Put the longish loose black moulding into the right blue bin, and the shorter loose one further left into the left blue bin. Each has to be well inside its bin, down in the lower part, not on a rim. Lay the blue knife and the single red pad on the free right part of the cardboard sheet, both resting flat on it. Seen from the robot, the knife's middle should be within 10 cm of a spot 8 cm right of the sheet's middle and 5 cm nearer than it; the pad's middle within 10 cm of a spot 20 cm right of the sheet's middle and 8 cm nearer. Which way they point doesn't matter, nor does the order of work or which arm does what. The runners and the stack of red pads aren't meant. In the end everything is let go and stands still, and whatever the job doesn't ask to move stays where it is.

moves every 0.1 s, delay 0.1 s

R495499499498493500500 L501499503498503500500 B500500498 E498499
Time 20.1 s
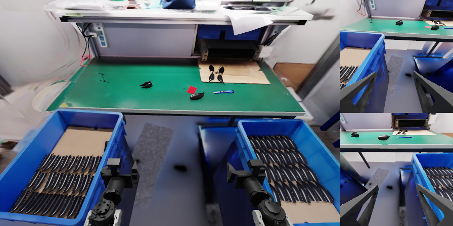C547 R576661322497538592600502503089e575647164 L455658322501537593600501499089e459647164 E500547

R492498499495486499500 L502497505496507501500
R493496499494482498500 L501495508495509501500
R496493500495482497500 L500494510494509502500
R494494500495482496500 L502493510494510502500
R493495500495482496500 L502492510495510501500
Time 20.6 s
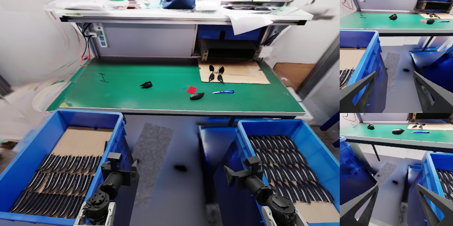C547 R571661321474547584596504528089e590647167 L456658324512546588599500486089e451649169 E500547

R493494500496481496500 L501493510495510502500
R492494500496481496500 L501494509495510503500
R494496500495481495500 L501494509495510503500
R494496500495481495500 L501495509494510503500
R495496501496482494500 L501496510494510503500
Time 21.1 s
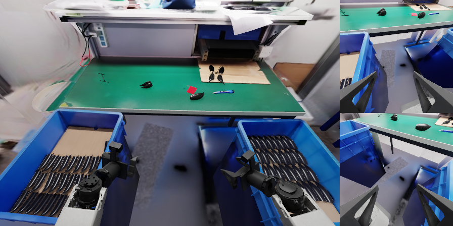C547 R564658319450555566581503558089e613643178 L457655329526554580595501469089e435650180 E500547

R495496502497482494500 L502495510495510503500e458493528
R494495501497482494500 L501495510495510503500e457490528
R496495502497482493500e546477540 L500496509494510504500
R496494502498481493500e544475542 L499495510495510505500
R496495502498481493500 L501494510495510504500
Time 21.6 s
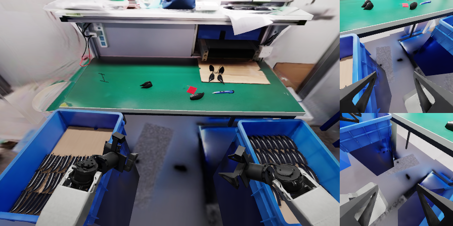C547 R558657317436564543558503581089e633636194 L458653333536563568588500453089e417646193 E500547

R498493505499482493500 L501495509495510504500
R497493505499482493500 L499495510495509505500e450472533
R496493505500482493500 L499495509495510505500e442462536
R496492506501482492500 L498496510495511506500e442457540
R496491507501481492500 L495495512495511507500e446455544
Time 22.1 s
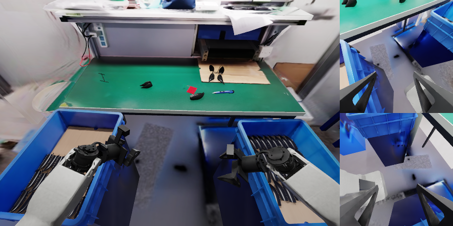C547 R553656315433572517528504596089e645627213 L461652336544570556579499439089e400637207 E500547

R495492506501481493500e509484543 L495492514495512508500e453455546
R495492506502480493500e506485542 L495492514495512508500e460457545
R495491506502479492500e502488542 L495490515496512508500e468459544
R494491506503479492500e498490542 L496490515496512507500e474462542
R492490507503478492500e494492541 L496490515496512507500e479464540
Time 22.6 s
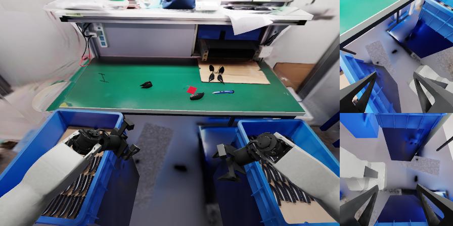C547 R549654314438579496497503600089e648622230 L461650340546578542568500426089e383621224 E500547

R495492508503486495500e495495528 L496492511498508505500e485472529
R495492508503488496500e495496525 L496492511498507505500e487474527
R494494504503488496500 L497492511499506505500
R494496503502488496500 L498491511499506504500
R494495504502489497500 L500494509499506504500
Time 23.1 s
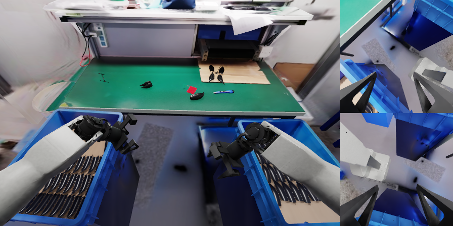C547 R546652314449584483472502596089e646619243 L461648344545584531557500418089e377610236 E500547

R495494505503489497500 L500496508499506504500
R494495504503488497500e498489522 L499495509499506504500e495481519
R496496504502492498500e502488518 L499495507500504502500e494482514
R501495507502498499500 L498494505
R503495507 L497495504
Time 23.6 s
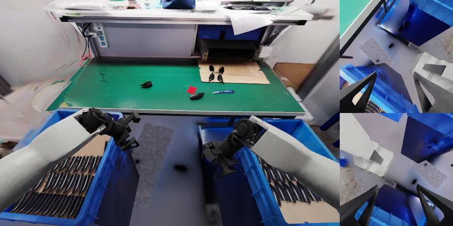C547 R542651313456587477456501590089e644617251 L462648346544587525549500413089e376604244 E500547

R504500503
R503501501
R503501501 L501502498
R502501501
hold
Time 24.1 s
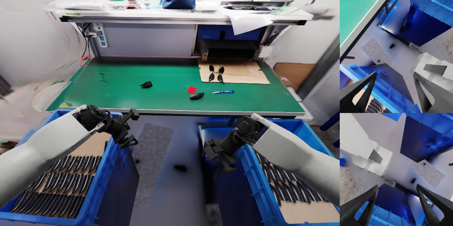C547 R543650315457587478456501590089e644616252 L461646347544586526550501413089e376603245 E500547

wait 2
B505500500
B510500500
B515500500
B518500500
B520500500
B520500500
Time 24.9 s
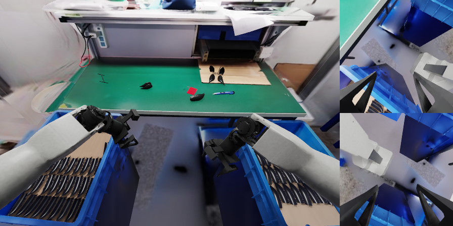C547 R541642313456587478456501590089e643608250 L460638345544586526549501413089e374595243 E500547

B520500500
B520500500
B520500500
B520500500
B520500500
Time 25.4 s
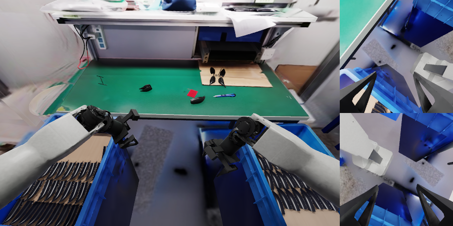C547 R540649314456587478456501590089e641615250 L458645346544586526549501413089e372602244 E500547

B520500500
B520500500
B520500500
B520500500
B520500500
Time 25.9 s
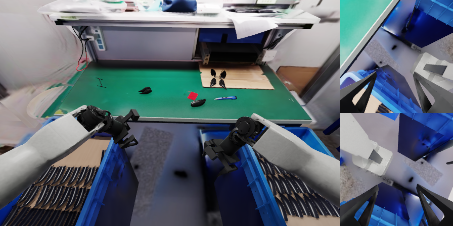C547 R541647314457587478456501590089e642613252 L459643346543586526550501413089e374600243 E500547

B520500500
B520500500
B520500500
B520500500
B520500500
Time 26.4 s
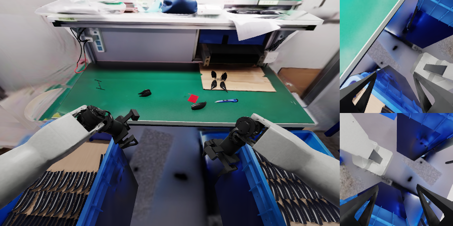C547 R542651316457587478456501590089e643617254 L460646349543586526550501413089e375603246 E500547

B520500500
B520500500
B520500500
B520500500
B520500500
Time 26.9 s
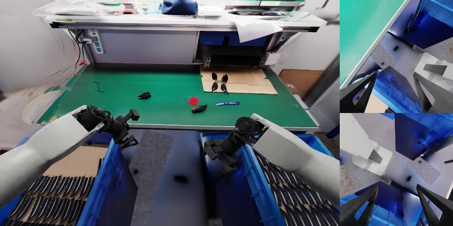C547 R538644314457587478456501590089e640610252 L456640346543586526550501414089e371597242 E500547

B520500500
B520500500
B520500500
B520500500
B520500500
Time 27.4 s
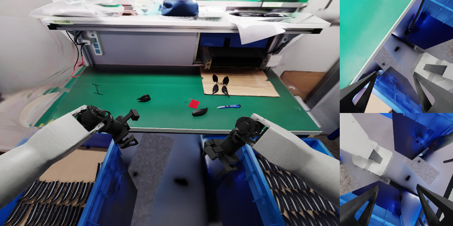C547 R542646312457587478456501590089e643612249 L460642344543586526550501413089e375599241 E500547

B520500500
B520500500
B520500500
B520500500
B520500500
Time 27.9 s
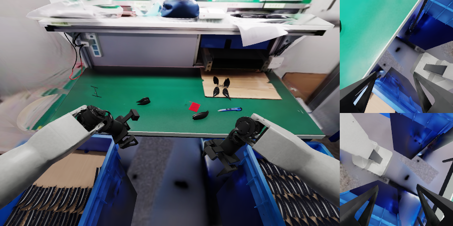C546 R542645315456587479458501591089e643611250 L461641348544586525548501412089e374598247 E500547

B520500500
B520500500
B520500500
B520500500
B520500500
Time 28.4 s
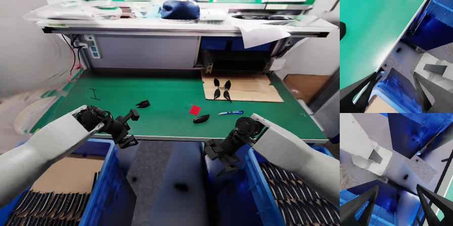C547 R540647315456587478457501590089e641613251 L458642347544586525549501413089e372599245 E500547

B520500500
B520500500
B520500500
B520500500
B520500500
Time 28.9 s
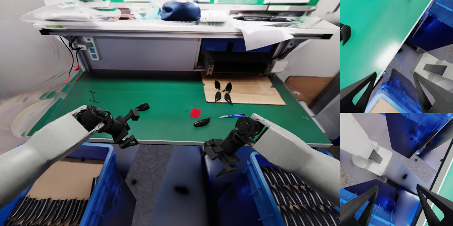C546 R542644317456587478457501590089e643610254 L460640350544586525549501413089e374597248 E500547

B520500500
B520500500
B520500500
B520500500
B520500500
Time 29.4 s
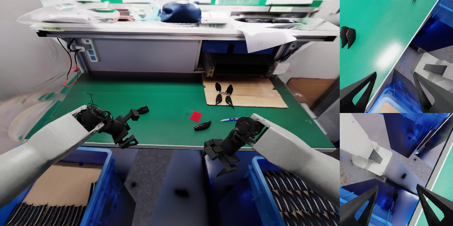C548 R542647317457587478456501590089e644613254 L461643348543586526550501413089e376600245 E500547

B520500500
B520500500
B520500500
B520500500
B520500500
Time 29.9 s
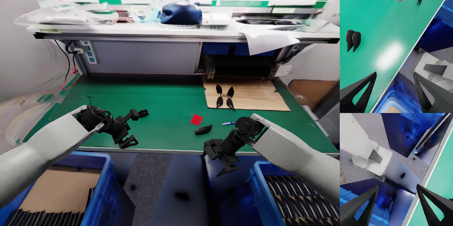C548 R539649313456587479457501590089e639615249 L457645347544586525549501413089e371602245 E500547

B520500500
B520500500
B520500500
B520500500
B520500500
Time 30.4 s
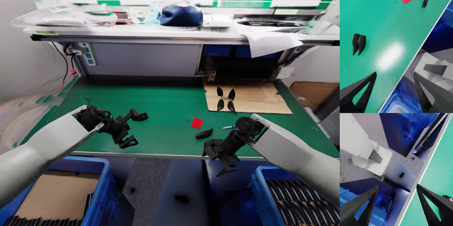C547 R544644318457587478456501590089e646610256 L462640351543586526550501413089e377597248 E500547

B520500500
B520500500
B520500500
B520500500
B520500500
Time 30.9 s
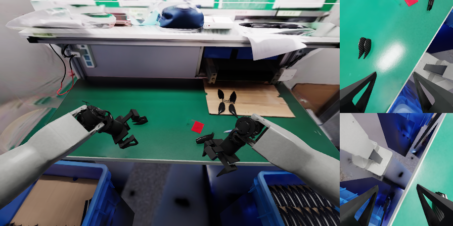C548 R541647313456587478457501590089e642613250 L459643346544586525549501413089e373600244 E500547

B520500500
B520500500
B520500500
B520500500
B520500500
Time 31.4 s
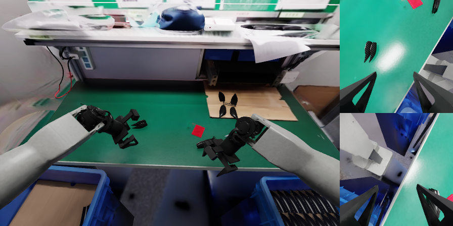C547 R544645317457587478456501590089e646610255 L462640349543586526550501413089e377597246 E500547

B520500500
B520500500
B520500500
B520500500
B520500500
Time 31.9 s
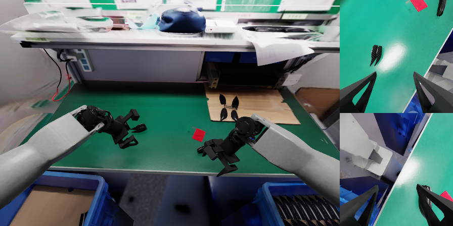C547 R541645316456587478457501590089e641611252 L459640349544586525549501413089e373597247 E500547

B520500500
B520500500
B520500500
B520500500
B520500500
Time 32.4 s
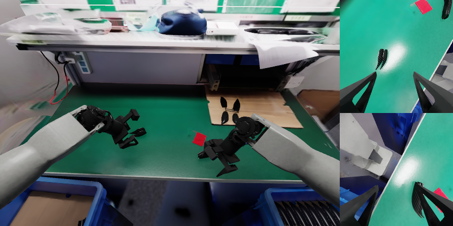C546 R541644316457587478456501590089e643610253 L459640348543586526550501413089e374597245 E500547

B520500500
B520500500
B520500500
B520500500
B520500500
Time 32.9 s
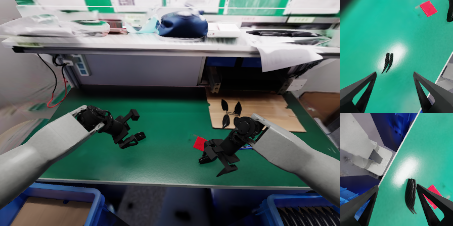C548 R543647315456587478457501590089e644613252 L461643348544586525549501413089e375600245 E500547

B520500500
B520500500
B520500500
B520500500
B520500500
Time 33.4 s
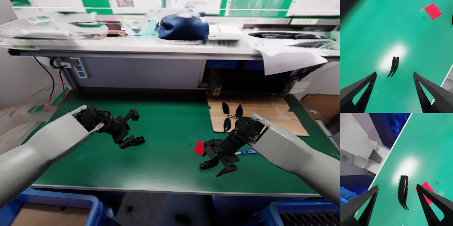C547 R542646316457587478456501590089e643612253 L460642348543586526550501413089e375599245 E500547

B520500500
B520500500
B520500500
B520500500
B520500500
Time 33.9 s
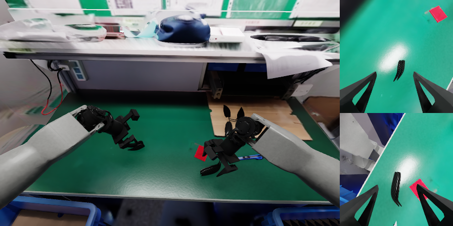C547 R541646316456587478457501590089e642612252 L460642348544586525549501413089e374599246 E500547

B515500500
B510500500
B506500500
hold
hold
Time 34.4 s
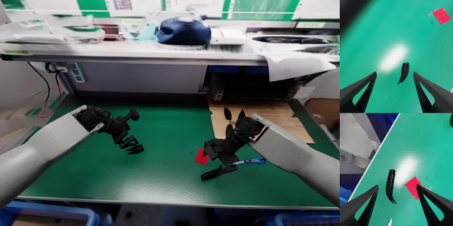C547 R541648316456587478457501590089e642614252 L460644349544586525549501413089e373600247 E500547

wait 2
R501501498500500500495 L501501498500502501495
R502501496500501500495 L503502495500504501495
R502502495 L503503493500505500500
R502502496e507492499 L501499497
R501501496500502501494e508491500 L500500497500503500494e495489502
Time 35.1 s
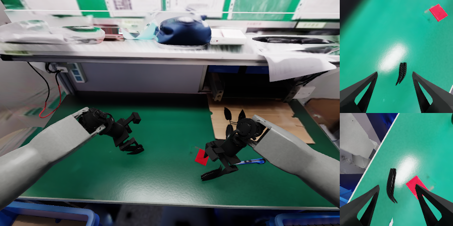C547 R542649315456587479458501591084e643613251 L461645347545587522545500411084e373600247 E500547

R503500497500502500494 L502501495500504500494e494488503
R503499498 L501499496501504501500
R501501496500502500495 L501497499502505501495
R501502495500503500495 L503499496501506500495
R502503495 L503501495500505500500
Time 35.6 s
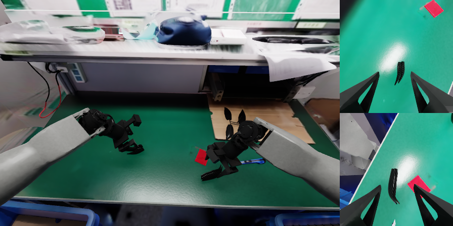C547 R543649314455587480461500592074e645611250 L462646344546587520538501407075e371596248 E500547

R502503495499502500495 L501502496500505500495
R501502496500503500495e505495496 L501502496501507500495e497491504
R501502495500503500492e506495496 L501502497501507500492e497491505
R502503496500503500495 L499501499500507501494
R500504498 L498501503501504501500
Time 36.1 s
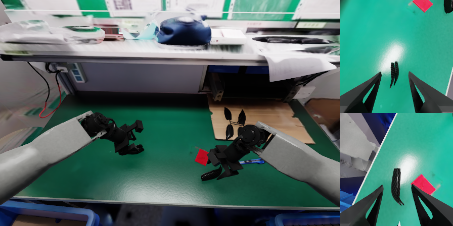C547 R544651312455587482465501594064e647610247 L464649340548587513526500404064e370594248 E500547

R500507498 L499503504
R500507498 L500505501
R499507499 L500507500
R499508499 L501509499
R499507499 L501508500
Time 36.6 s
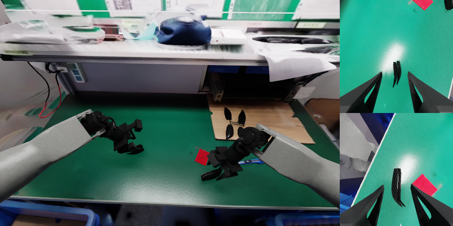C547 R544653312454587483466500594063e648610246 L463649342548587513524501403062e370594249 E500547

R499507500 L501508500
R499508500 L501508501
R499508500 L501508500
R498508499 L501508500
R498508499 L501508500
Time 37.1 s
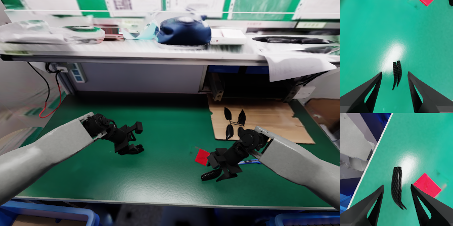C547 R544656312454587483466501594063e647611246 L463653342548587513524501403062e371595249 E500547

R498507499 L501507500
R497506499 L501507500
R497506500 L501507500e500498502
R498507500 L500508500e500498502
R498507499 L500507500
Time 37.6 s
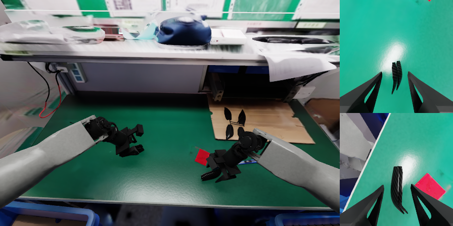C547 R544659312454587483466501594063e647612245 L463657341548587513524501403062e371596249 E500547

R498507499 L499503504
R498507499 L500504503
R498507500 L501506501
R498508499 L502506500
R498507499 L502506501
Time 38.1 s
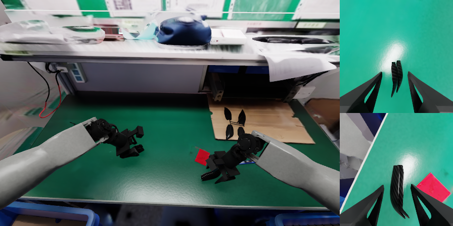C547 R544662312454587483466501594063e647612245 L463659341548587513524501403062e372596249 E500547

R498507499 L501506500
R498507500 L501507500
R498507500 L501508500
R497508500 L501508500
R497510500 L501508500
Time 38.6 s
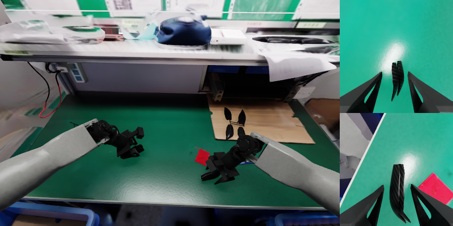C547 R544664312454587482466501594063e646613244 L463662342548587513524501403062e372597249 E500547

R500500500 L500500500
L500500500
hold
R499502500
R499502500500500500460 L500500500500500500460
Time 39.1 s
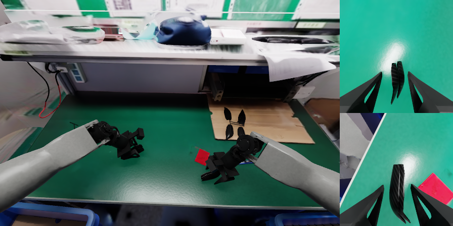C547 R544664312454587482465501594063e646613244 L463663342548587513524501403062e372597249 E500547

R499501500500500500460 L500500500500500500460
R499501500500500500460 L500500500500500500460
R500501501500500500467 L500500500500500500473
R500501501500500500467 L500500500500500500474
R500501500500500500467 L500500500500500500474
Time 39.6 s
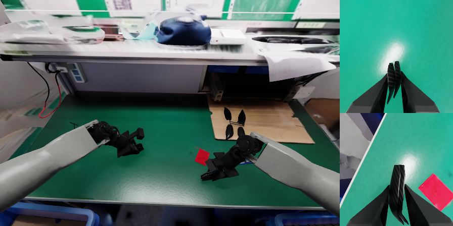C547 R544664311454587482465501594034e646613244 L463663342548587513524501403027e372597249 E500547

R501491500 L500490500
R501481500 L500480500
R500463500 L500464500
R500449501 L499450503
R499462502 L498464504
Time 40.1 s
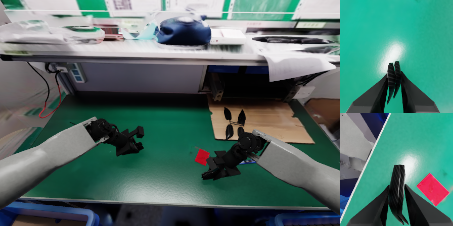C547 R544657311454587482466502594034e647612245 L463655340548587512524500403027e371595249 E500547

R500484501 L498485503
R500498496
R500501495 L501504497
R500498497
R500497498
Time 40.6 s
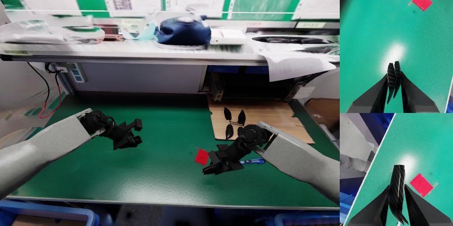C547 R544650312454587484466499594034e648609247 L463648342548587514524503403027e370592250 E500547

R500498498
hold
hold
R512500491 L491500490
R524501482 L483501480
R522502484 L482503482
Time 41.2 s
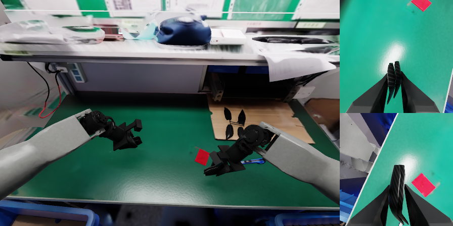C547 R546649310453587482466500594034e650608245 L462648340549586513524501403027e369591248 E500547

R523504483 L480502483
R523502481 L481500479
R529501477 L477498475
R534504476 L472502474
R533504476 L473502474
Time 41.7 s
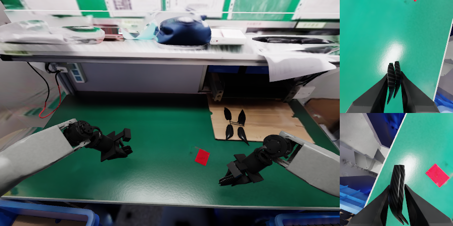C547 R558650301453587482466501594034e660597234 L453649329548587513524501403027e362582238 E500547

R531503475 L475500474
R532503475 L474501474
R532502476 L474501474
R532502477 L475501474
R532503477 L475500474
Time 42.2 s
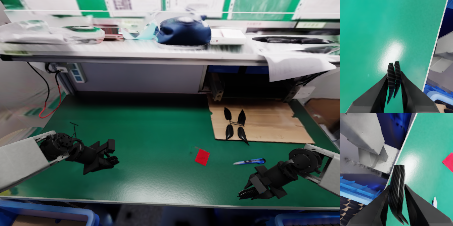C547 R573651290453587483466500594034e670577222 L441648318548587514524502403027e356568226 E500547

R532502476 L475501473
R531502476 L476500474
R532502475 L475500474
R532501476 L475500473
R532501477 L475500474
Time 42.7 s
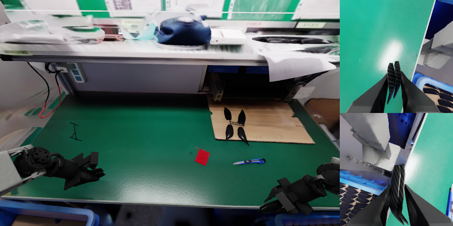C547 R588652280453587483466500594034e674554215 L430649306548587513524502403027e354553216 E500547

R532501478 L476500474
R531501477 L476500474
R531500478e495455499 L476500474
R532500478e493457501 L475499475e504464490
R533502475 L476498475e505464491
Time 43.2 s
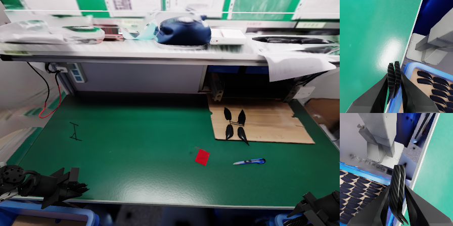C547 R601652269453586483466500594034e673533212 L419650293548587513524502403027e354538208 E500547

R533503474 L476501471
R532501479 L475501471
R531500479 L475500474
R532501479 L476499476
R531503480 L475500475
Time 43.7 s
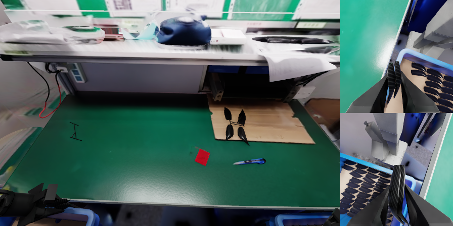C547 R616653257453586482466501594034e670518210 L409650281549586513524501403027e357524204 E500547

R531505480 L475500476
R530506480 L475501476
R529510480 L476503476
R527514481 L476506476
R526516481 L477507476
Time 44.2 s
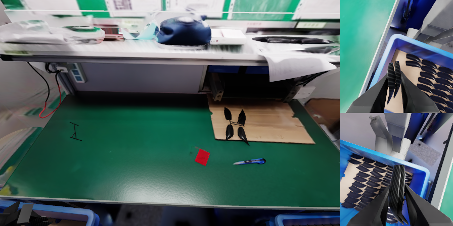C547 R631657247454587482466501594034e668513209 L398651269548586513524501403027e359516200 E500547

R522521483 L478511478
R518527485 L479514479e500498505
R515529486e507522506 L480516480e499501507
R511532488e508526506 L484522480
R509535489 L487527482
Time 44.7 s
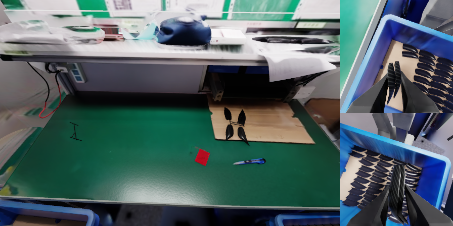C547 R642668239455587483466501594034e670520209 L387658258547587514524502403027e360515201 E500547

R506536491 L490527485
R501537494 L492529488
R500538495 L493531491
R498538497 L496531493
R497539498 L499532495
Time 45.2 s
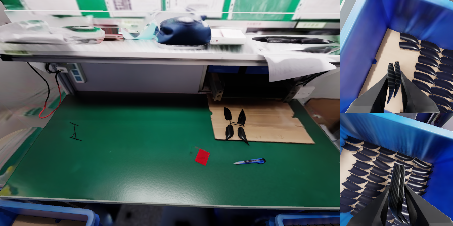C547 R646685236454587482466501594034e673535209 L381672252547587514525502403027e357524203 E500547

R496540498 L500534496
R496539499 L501534498
R495525499 L502521498
R495520500 L502517499
R498519500 L499515500
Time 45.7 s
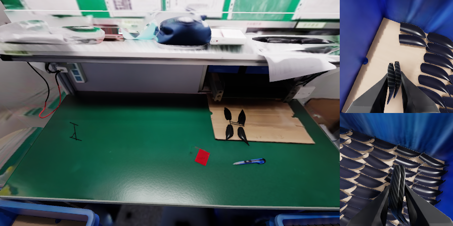C547 R645700236453587483466501594034e674551209 L381686251548587513524501403027e354537206 E500547

R500521500 L500518500
R495520498 L503516498
R496516499 L502513499
R497510499 L500507499
R498508499 L500506500
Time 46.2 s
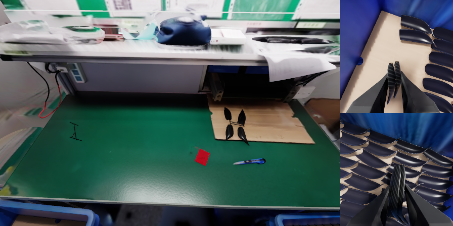C547 R646708236454587483466501594034e674559208 L381692251548587513524502403027e354543207 E500547

R498507499 L501507499
R498509499 L501508499
R497507499 L501506499
R497507500 L500506499
R497507500 L500507499
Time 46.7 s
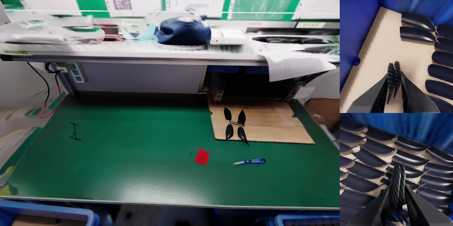C547 R646711236454587483466501594034e673562208 L381695251548587513525502403027e353546208 E500547

R497506500 L501505499
R496503499499499501522 L502502499499500499522
R497501500500499501522 L500500499500500500522
R498501501500500500521 L499500499500501500520
L500499500
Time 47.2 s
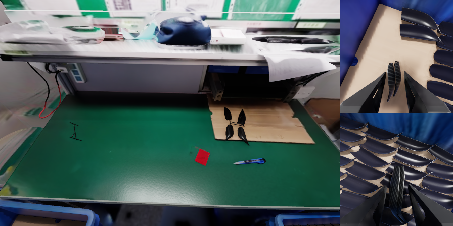C547 R646713235454587482466502594052e673563208 L381697251548587513524501403046e353547208 E500547

R498501501
hold
hold
hold
hold
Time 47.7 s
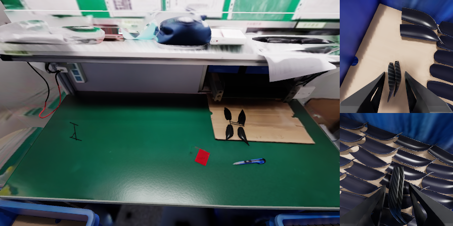C547 R645713235454587482466502594054e673562208 L381697251548587513524501403047e353546208 E500547

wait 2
R499485500 L500485499
R499471501 L500469499
R494456507 L497452500
R494451512 L494445502
R487452518501502499518 L495442504
R480454522501503500518 L497442502
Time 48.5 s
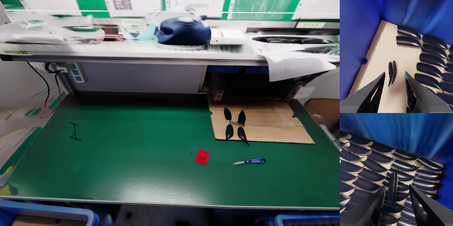C547 R641698238454587482466502594058e674550209 L381680249548587512523500403047e355531205 E500547

R478456521500502499510 L497443501
R478456521501502499500 L496443501e518444496
R478456522501503499500 L496452502e518452499
R480456521 L497461498
R481462521501502499500 L498480495
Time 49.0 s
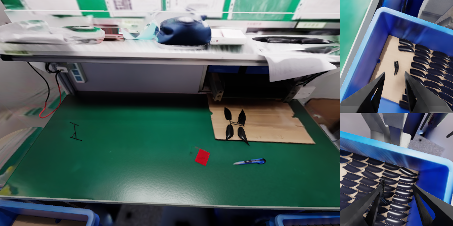C547 R629677249453587484471502596071e673534210 L380653252548587513523502403047e362508202 E500547

R483468520e495475505 L500493499
R486474516500502499500e496480505
R486477514
R486479515499502499500
R484478523
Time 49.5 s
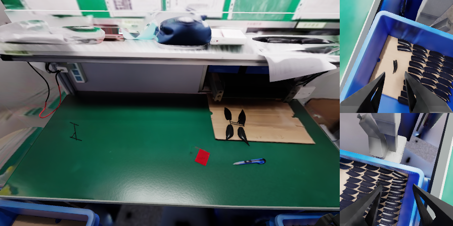C547 R621663258454588486474502597071e672525211 L380650251547587513523501403047e364503201 E500547

R485480526501502500500
R485484527500502499500
R485486527500502500500
R482490528501502501500
R483493530500502500500
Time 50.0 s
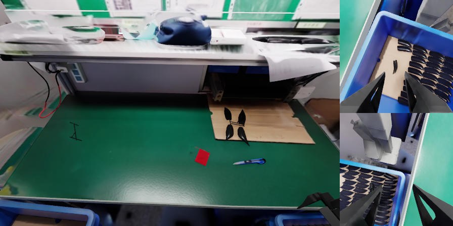C547 R614654272455588488478501597071e672527212 L380650251547587513524501403047e364504201 E500547

R484495529500502500500
R484496532501502501500
R486499533500503501500
R486501532
R485501533501502501500
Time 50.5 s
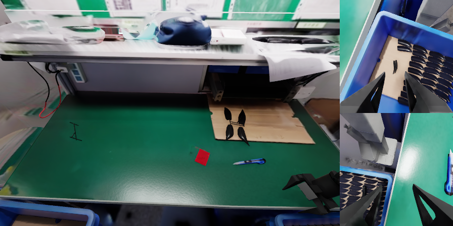C547 R607652287455588489481502598071e674542215 L380650251547587513524501403047e364504201 E500547

R486502534501502500500
R485502534
R484502534501502501500
R485501532500503501500
R489500523
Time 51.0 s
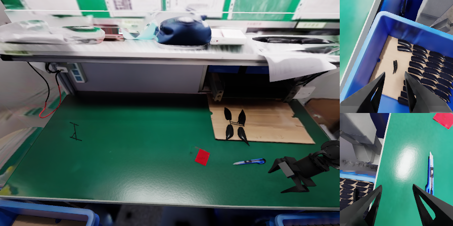C547 R600652303455589491484502599071e673564218 L380650251548587513524501403047e364504201 E500547

R490500522
R491500528501501500500
R488499537502503500500
R484499533e484544516
R489499522e488530511
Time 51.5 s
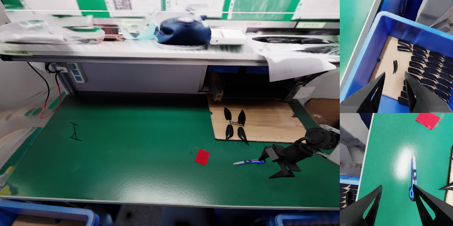C547 R596652316455589492487502599071e668581224 L380650251548587513524501403047e364504201 E500547

R491500518
R494502512499501500500
R497500516
R495498514
R497499511501501500500
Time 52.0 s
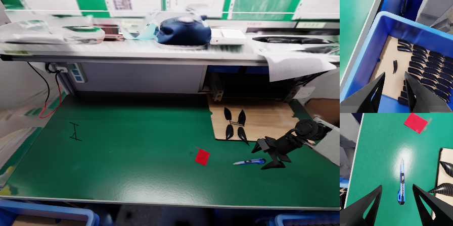C547 R592652324454589493488501599071e664592230 L380650251548587513524501403047e364504201 E500547

R497500509
R497501507
R497501508
R497500508
R499500506
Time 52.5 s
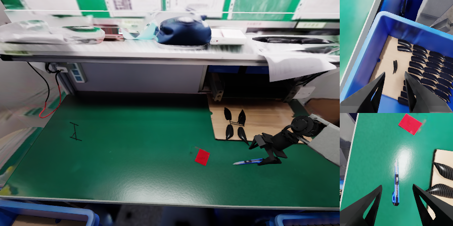C547 R591652328454589494489501599071e662595232 L380650251548587513524501403047e364504201 E500547

R500500503
hold
hold
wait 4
R502511498500500499482
R505522495500500499482
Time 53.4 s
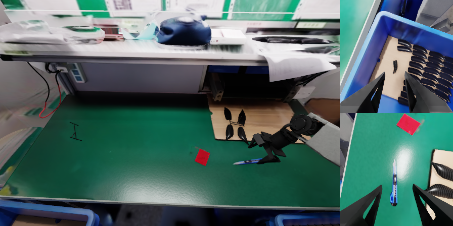C547 R591653329454589494489501599067e661596233 L380650251548587513524501403047e364504201 E500547

R504525495500499500491
R503524494
R500516498
R499511500
R499508500
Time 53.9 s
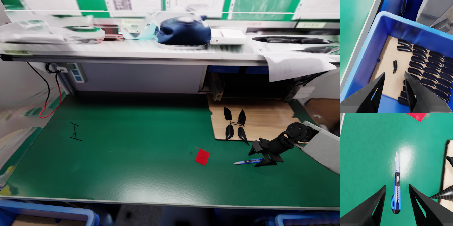C547 R593662327455589494488501599052e660598232 L380650251548587513524501403047e364504201 E500547

R499508500
R499506500500500500460
R499503500500500500460
R499501501500500500462
R499501501501500500482
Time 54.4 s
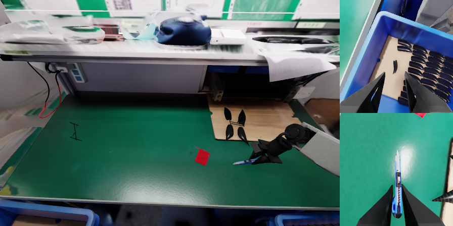C547 R593664327455589493488502599019e660599232 L380650251548587513524501403047e364504201 E500547

R499501500500500500482
R499501500500500500482
R499491500
R499481500
R501463500
R502447501
R505460503
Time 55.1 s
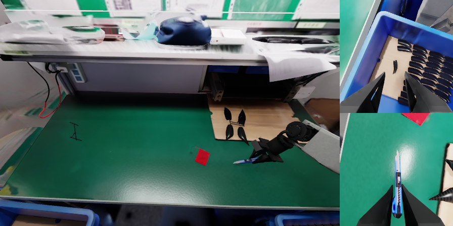C547 R591657327455589492488502599019e660597232 L380650251548587513524501403047e364504201 E500547

R504483502
R501499498
R499502496
R500499498
R501498499
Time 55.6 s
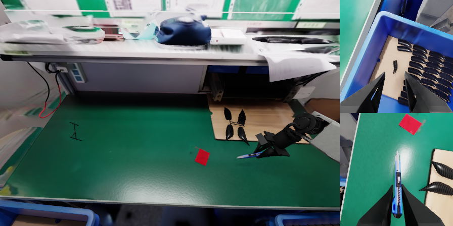C547 R592650328456589494488501599019e662593233 L380650251548587513524501403047e364504201 E500547

R501498499
hold
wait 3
R504500506500506500490
R508500513500511500490
R514501519501516500490
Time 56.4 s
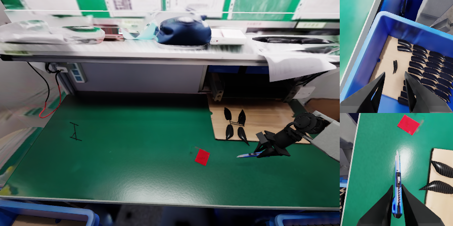C547 R593649329455589495493502600019e662593233 L380650251548587513524501403047e364504201 E500547

R516502522501519500490
R516503521500520500490
R516503521499519500490
R516502521500519500490
R515502523500519500490
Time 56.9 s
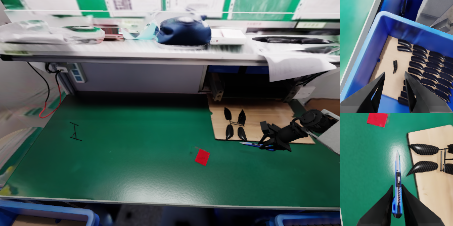C547 R601649340456589511526501597019e662594232 L380650251548587513524501403047e364504201 E500547

R514503521499519500490
R514503522500519500490
R513502521501519501490
R513503521500519501490
R513505520499519500490
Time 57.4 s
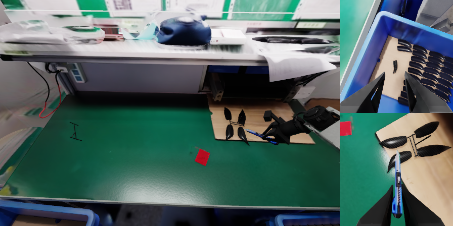C547 R609649351463589526558500582019e660599233 L380650251548587513524501403047e364504201 E500547

R512504522500519500490
R512502522500519501490
R512503522500519501490
R512504521500519501490
R518498523500519500490
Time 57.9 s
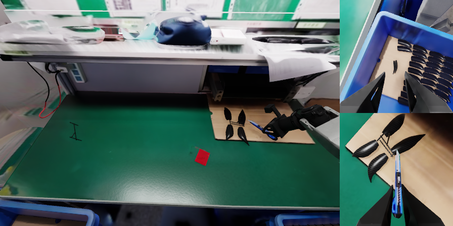C547 R614653360471589535581503559019e655604236 L380650251548587513524501403047e364504201 E500547

R534485536502516497490e510468523
R537485542502512497490e502478528
R531491538502508498490e497487527
R529497539502504499490e493492528
R525499539
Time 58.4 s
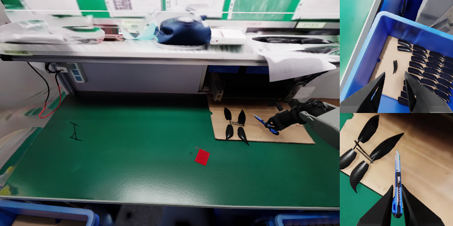C547 R625652371479590539590502544019e658594244 L380650251548587513524501403047e364504201 E500547

R519499535
R510498524
R505504515
R503510510e497496510
R503514509e497496510
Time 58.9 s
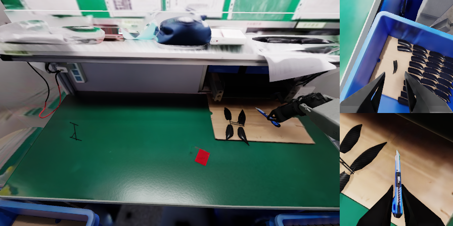C547 R632654383480589540590501544019e655594253 L380650251548587513524501403047e364504201 E500547

R505508508
R506500510
R502500507
R499505503
R498508502
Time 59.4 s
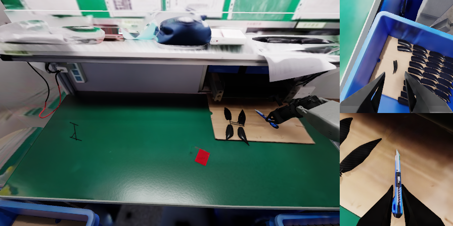C547 R634658385480589540590501543019e654594256 L380650251548587513524501403047e364504201 E500547

R499508501e500496503
R499509500e501495503
R501502501500500500522
R500500500500500500522
R500500500500500500520
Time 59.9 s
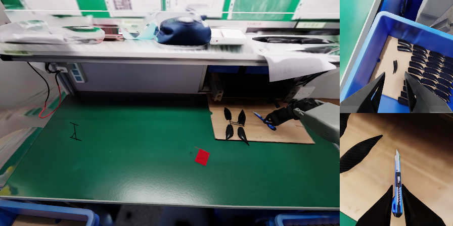C547 R632662385479589540590502544029e653594257 L380650251548587513524501403047e364504201 E500547

hold
hold
hold
R500489500
R500478500
R492468497
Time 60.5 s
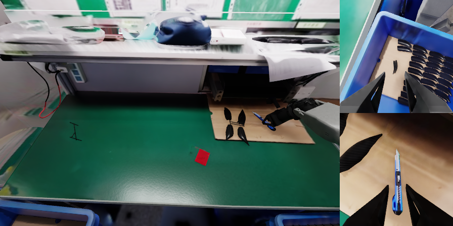C547 R632661384479590538590502544040e654593256 L380650251548587513524501403047e364504201 E500547

R487459495
R477469489501500500540
R471484484500499500540e509491490
R471495482500499500533e508492491
R471497481499499499513
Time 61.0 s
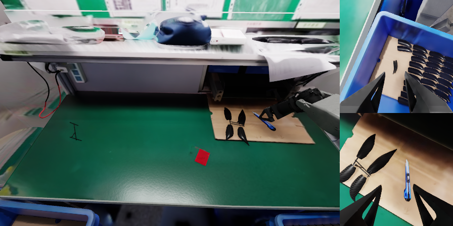C547 R622647380478589540590502544077e657589253 L380650251548587513524501403047e364504201 E500547

R471490484500500499505
R471491485
R475490487500491500500
R480489491501484499500
R482489493501481498500
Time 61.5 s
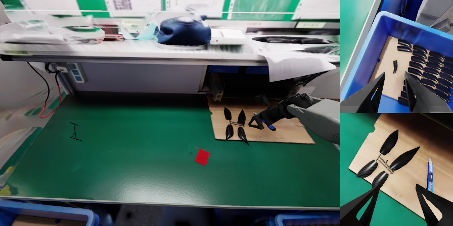C547 R606646371475590535586504552085e660585252 L380650251548587513524501403047e364504201 E500547

R481491493501481498500e503482507
R478491492501481499500e502483509
R476490492501480499500
R479489494502481498500
R478492494502481499500
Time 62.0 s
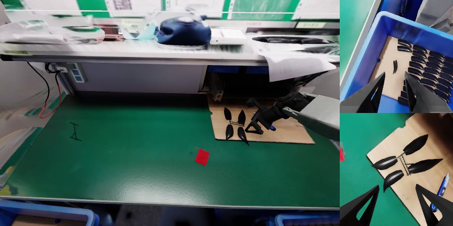C547 R596645365467591524564503577085e660579255 L380650251548587513524501403047e364504201 E500547

R475496491501481499500
R473498490500481499500
R472499490500480499500
R473498492501480499500
R474497492501480499500
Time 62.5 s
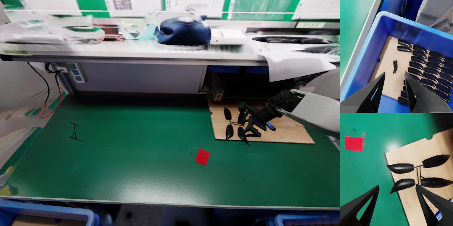C547 R586645359463592512535502594085e658577260 L380650251548587513524501403047e364504201 E500547

R473499490501480499500
R473500490501480499500
R473501490501480499500
R474501490501480499500
R474501490501480499500
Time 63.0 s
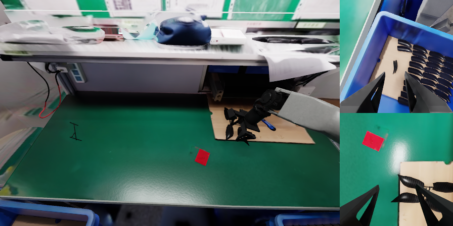C547 R574646354463593499501502600085e655576266 L380650251548587513524501403047e364504201 E500547

R473502489501480499500
R473502489501480499500
R473502489501480499500
R473503489501480499500
R474503489501480499500
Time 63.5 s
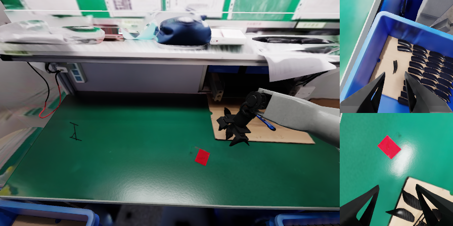C547 R563648348468594488468501595085e649577273 L380650251548587513524501403047e364504201 E500547

R474504489501480499500
R474504489501480499500e484509515
R473504489501479499500e483510514
R472506487501479500500
R474508486501480500500
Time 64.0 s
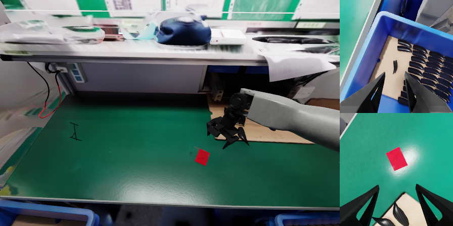C547 R551649344475595479437501578085e643579281 L380650251548587513524501403047e364504201 E500547

R483505491501488500500
R486503494501490499500
R486503493501488499500
R487504493501488499500
R488501495500492500500
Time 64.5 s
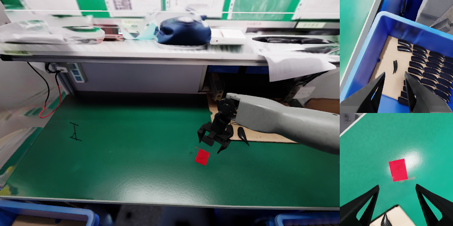C547 R544652339482595475421501562085e637581285 L380650251548587513524501403047e364504201 E500547

R491501496500493500500
R493501497501494500500
R493502497501494500500
R492501497501493500500
R492501496501493500500e493506503
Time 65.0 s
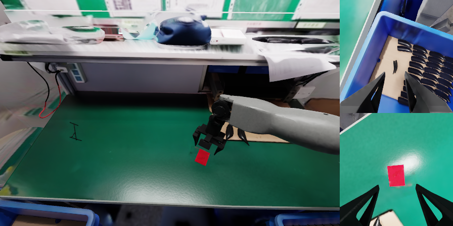C547 R540653337484595474415501553085e634582287 L380650251548587513524501403047e364504201 E500547

R492501496501493500500e493506503
R493502497500496500500
R497503497
R499502498
hold
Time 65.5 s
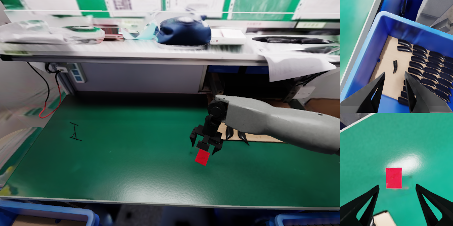C547 R537653336486596474412500547085e632583289 L380650251548587513524501403047e364504201 E500547

hold
R501504499
R502506498
R501507497
R501507497
R501507498
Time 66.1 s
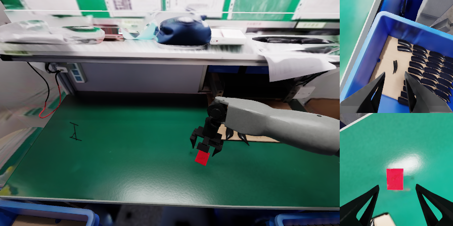C547 R538655335487596474412501547085e632584288 L380650251548587513524501403047e364504201 E500547

R501506498
R501507498
R501507498500499501500
R501506499
R501507499
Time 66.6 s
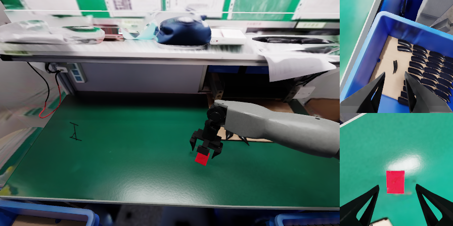C547 R537657334487595473411501546086e632585288 L380650251548587513524501403047e364504201 E500547

R502508499
R502507499
R501507499e499509497
R502507500500499500500e498509497
R501508499
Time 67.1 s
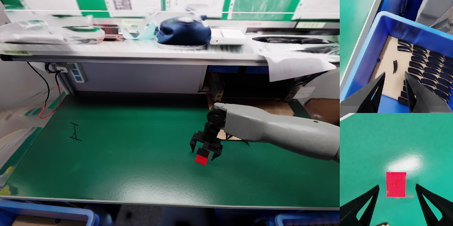C547 R538660334487596474411500545086e632587287 L380650251548587513524501403047e364504201 E500547

R501507499
R501506500
R500506500
R499506500
R498506500
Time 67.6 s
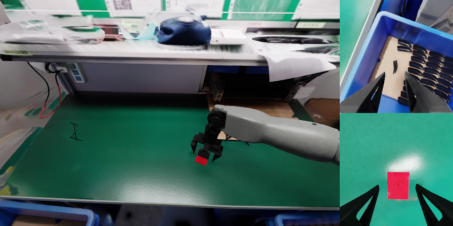C547 R539663333487595473411501545086e632589286 L380650251548587513524501403047e364504201 E500547

R498506500
R499507500
R499509500
R500500500
hold
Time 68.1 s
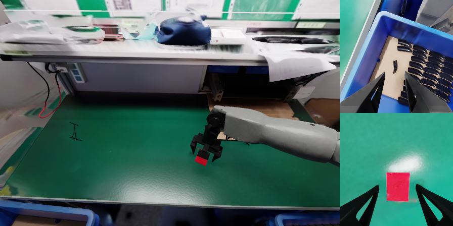C547 R539664333488595473411501545086e632589286 L380650251548587513524501403047e364504201 E500547

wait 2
R499501500500500500460
R499501501500500500460
R499501500500500500460
R500501500500500500460
R500501500500500500460
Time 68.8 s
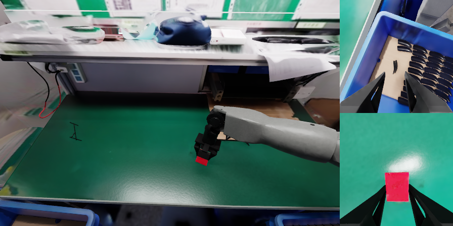C547 R539664334488595473411501545051e632589286 L380650251548587513524501403047e364504201 E500547

R500501500500500500460
R500501500500500500460
R500491500
R500481500
R500462501
R501446502
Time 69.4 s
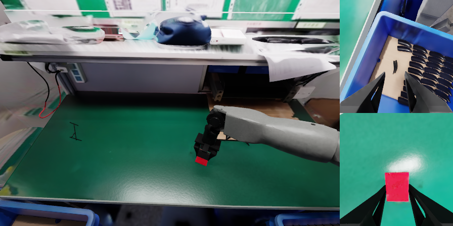C547 R538662332488595472410501545051e632588286 L380650251548587513524501403047e364504201 E500547

R502460505
R503483504
R503499498
R503503496
R502498500
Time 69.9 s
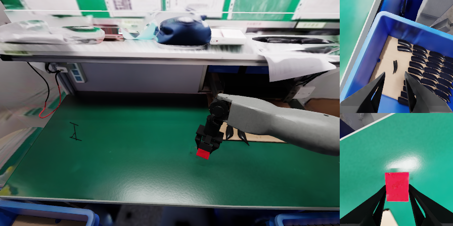C547 R538650333487595473410501544051e634583287 L380650251548587513524501403047e364504201 E500547

R501496502
R500497502
R500498501
hold
hold
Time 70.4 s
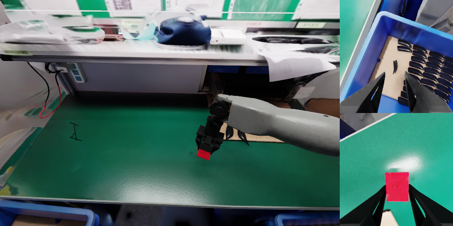C547 R538650333488595473410501544051e634583287 L380650251548587513524501403047e364504201 E500547

hold
R514500505500504500490
R528500509500509500490
R526501508500507500490
R528502509500508500490
R529501509500509500490
R532501510500509500490
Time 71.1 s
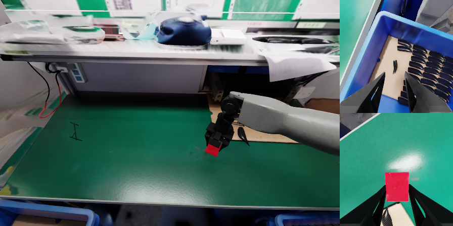C547 R549649337485596474416502554051e640581282 L380650251548587513524501403047e364504201 E500547

R537502511500510500490
R537503512500511500490e518490484
R536502510500510500490e516491485
R537501511500510500490
R536499513501511501490
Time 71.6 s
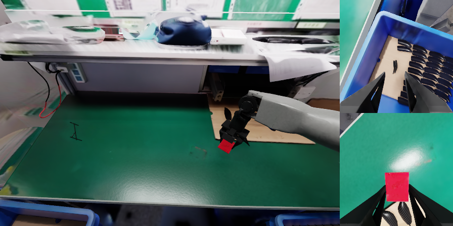C547 R566650341481595477426502567051e648578275 L380650251548587513524501403047e364504201 E500547

R536501512500511500490
R536502511500510499490
R536502511500510500490
R534502510500510500490
R537502511500511500490
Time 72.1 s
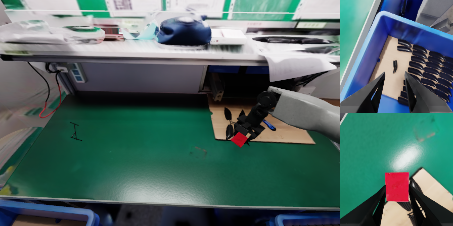C547 R582649348477596481439501579051e653576269 L380650251548587513524501403047e364504201 E500547

R536502511500511500490
R535502511500510500490
R536502511500510500490
R536502511500510500490
R535502510500510500490
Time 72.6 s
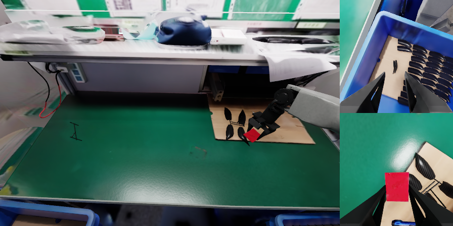C547 R599649353474595485453501588051e656574264 L380650251548587513524501403047e364504201 E500547

R536502510500510500490
R536502511500511500490
R535502511500510500490e502505494
R535502511500510500490e501506495
R535506508499510500490
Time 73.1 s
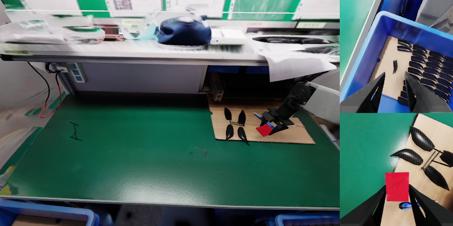C547 R616647360471595491470500595051e658574262 L380650251548587513524501403047e364504201 E500547

R535508506499510499490
R536505508499510500490
R537502510500510500490
R535501511500510500490
R533502511500510500490
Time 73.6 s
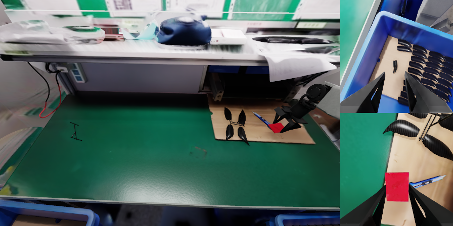C547 R634649364471595495487501599051e658575261 L380650251548587513524501403047e364504201 E500547

R534502512500510500490
R532502512500509500490
R530505512500508500490
R529507512500506500490
R526507511500505500490
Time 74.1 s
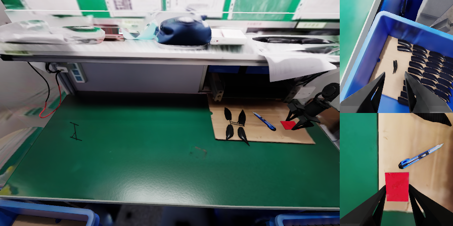C547 R652651369471596500504501600051e657576263 L380650251548587513524501403047e364504201 E500547

R515505508500503500490
R508509506
R506513505
R504515505
R503513503
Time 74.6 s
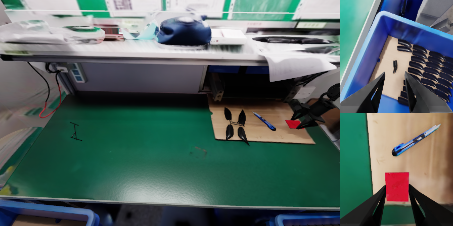C547 R660653372471596501508501600051e654577268 L380650251548587513524501403047e364504201 E500547

R502511502
R500510501
R498510500
R497511500
R498511500
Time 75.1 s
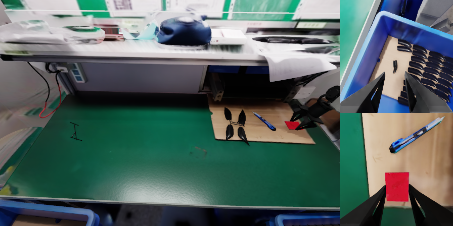C547 R662657373471596501508501600051e651579270 L380650251548587513524501403047e364504201 E500547

R498511500
R498508500500500500522e497508500
R497505500500500500522e498507499
R498505498500499500520
R499505497
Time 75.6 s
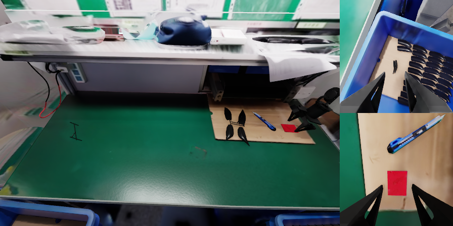C547 R661659373470595503508500600069e650581270 L380650251548587513524501403047e364504201 E500547

R499504498
R499503499
hold
hold
hold
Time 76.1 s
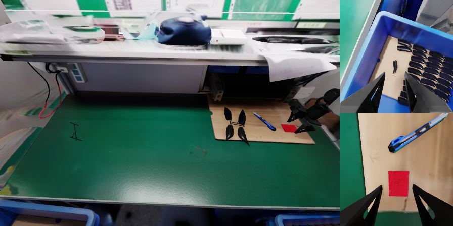C547 R661660373470595502508501600071e651581270 L380650251548587513524501403047e364504201 E500547

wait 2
R500489500
R499477500
R500464495
R505453492
R508453486
R507458482
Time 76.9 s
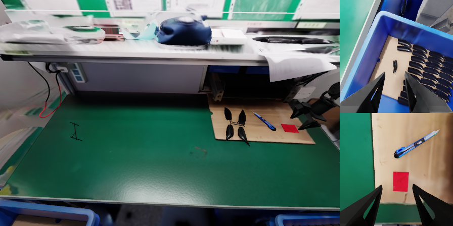C547 R659648370470595501506501600071e655577265 L380650251548587513524501403047e364504201 E500547

R505476487
R503490495
hold
hold
hold
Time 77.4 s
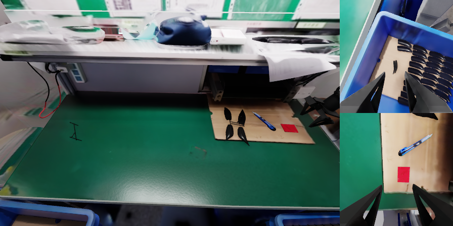C547 R662639366471596502507500600071e660572259 L380650251548587513524501403047e364504201 E500547

hold
hold
hold
hold
hold
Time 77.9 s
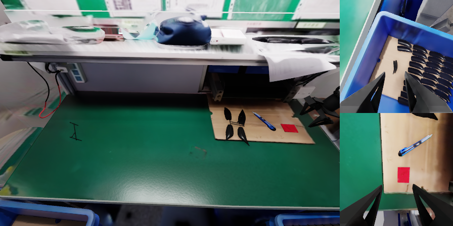C547 R661639367471596502507500600071e660572259 L380650251548587513524501403047e364504201 E500547

hold
hold
hold
hold
hold
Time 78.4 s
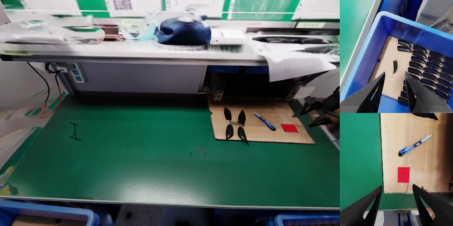C547 R661639367471596502507500600071e660572259 L380650251548587513524501403047e364504201 E500547

done
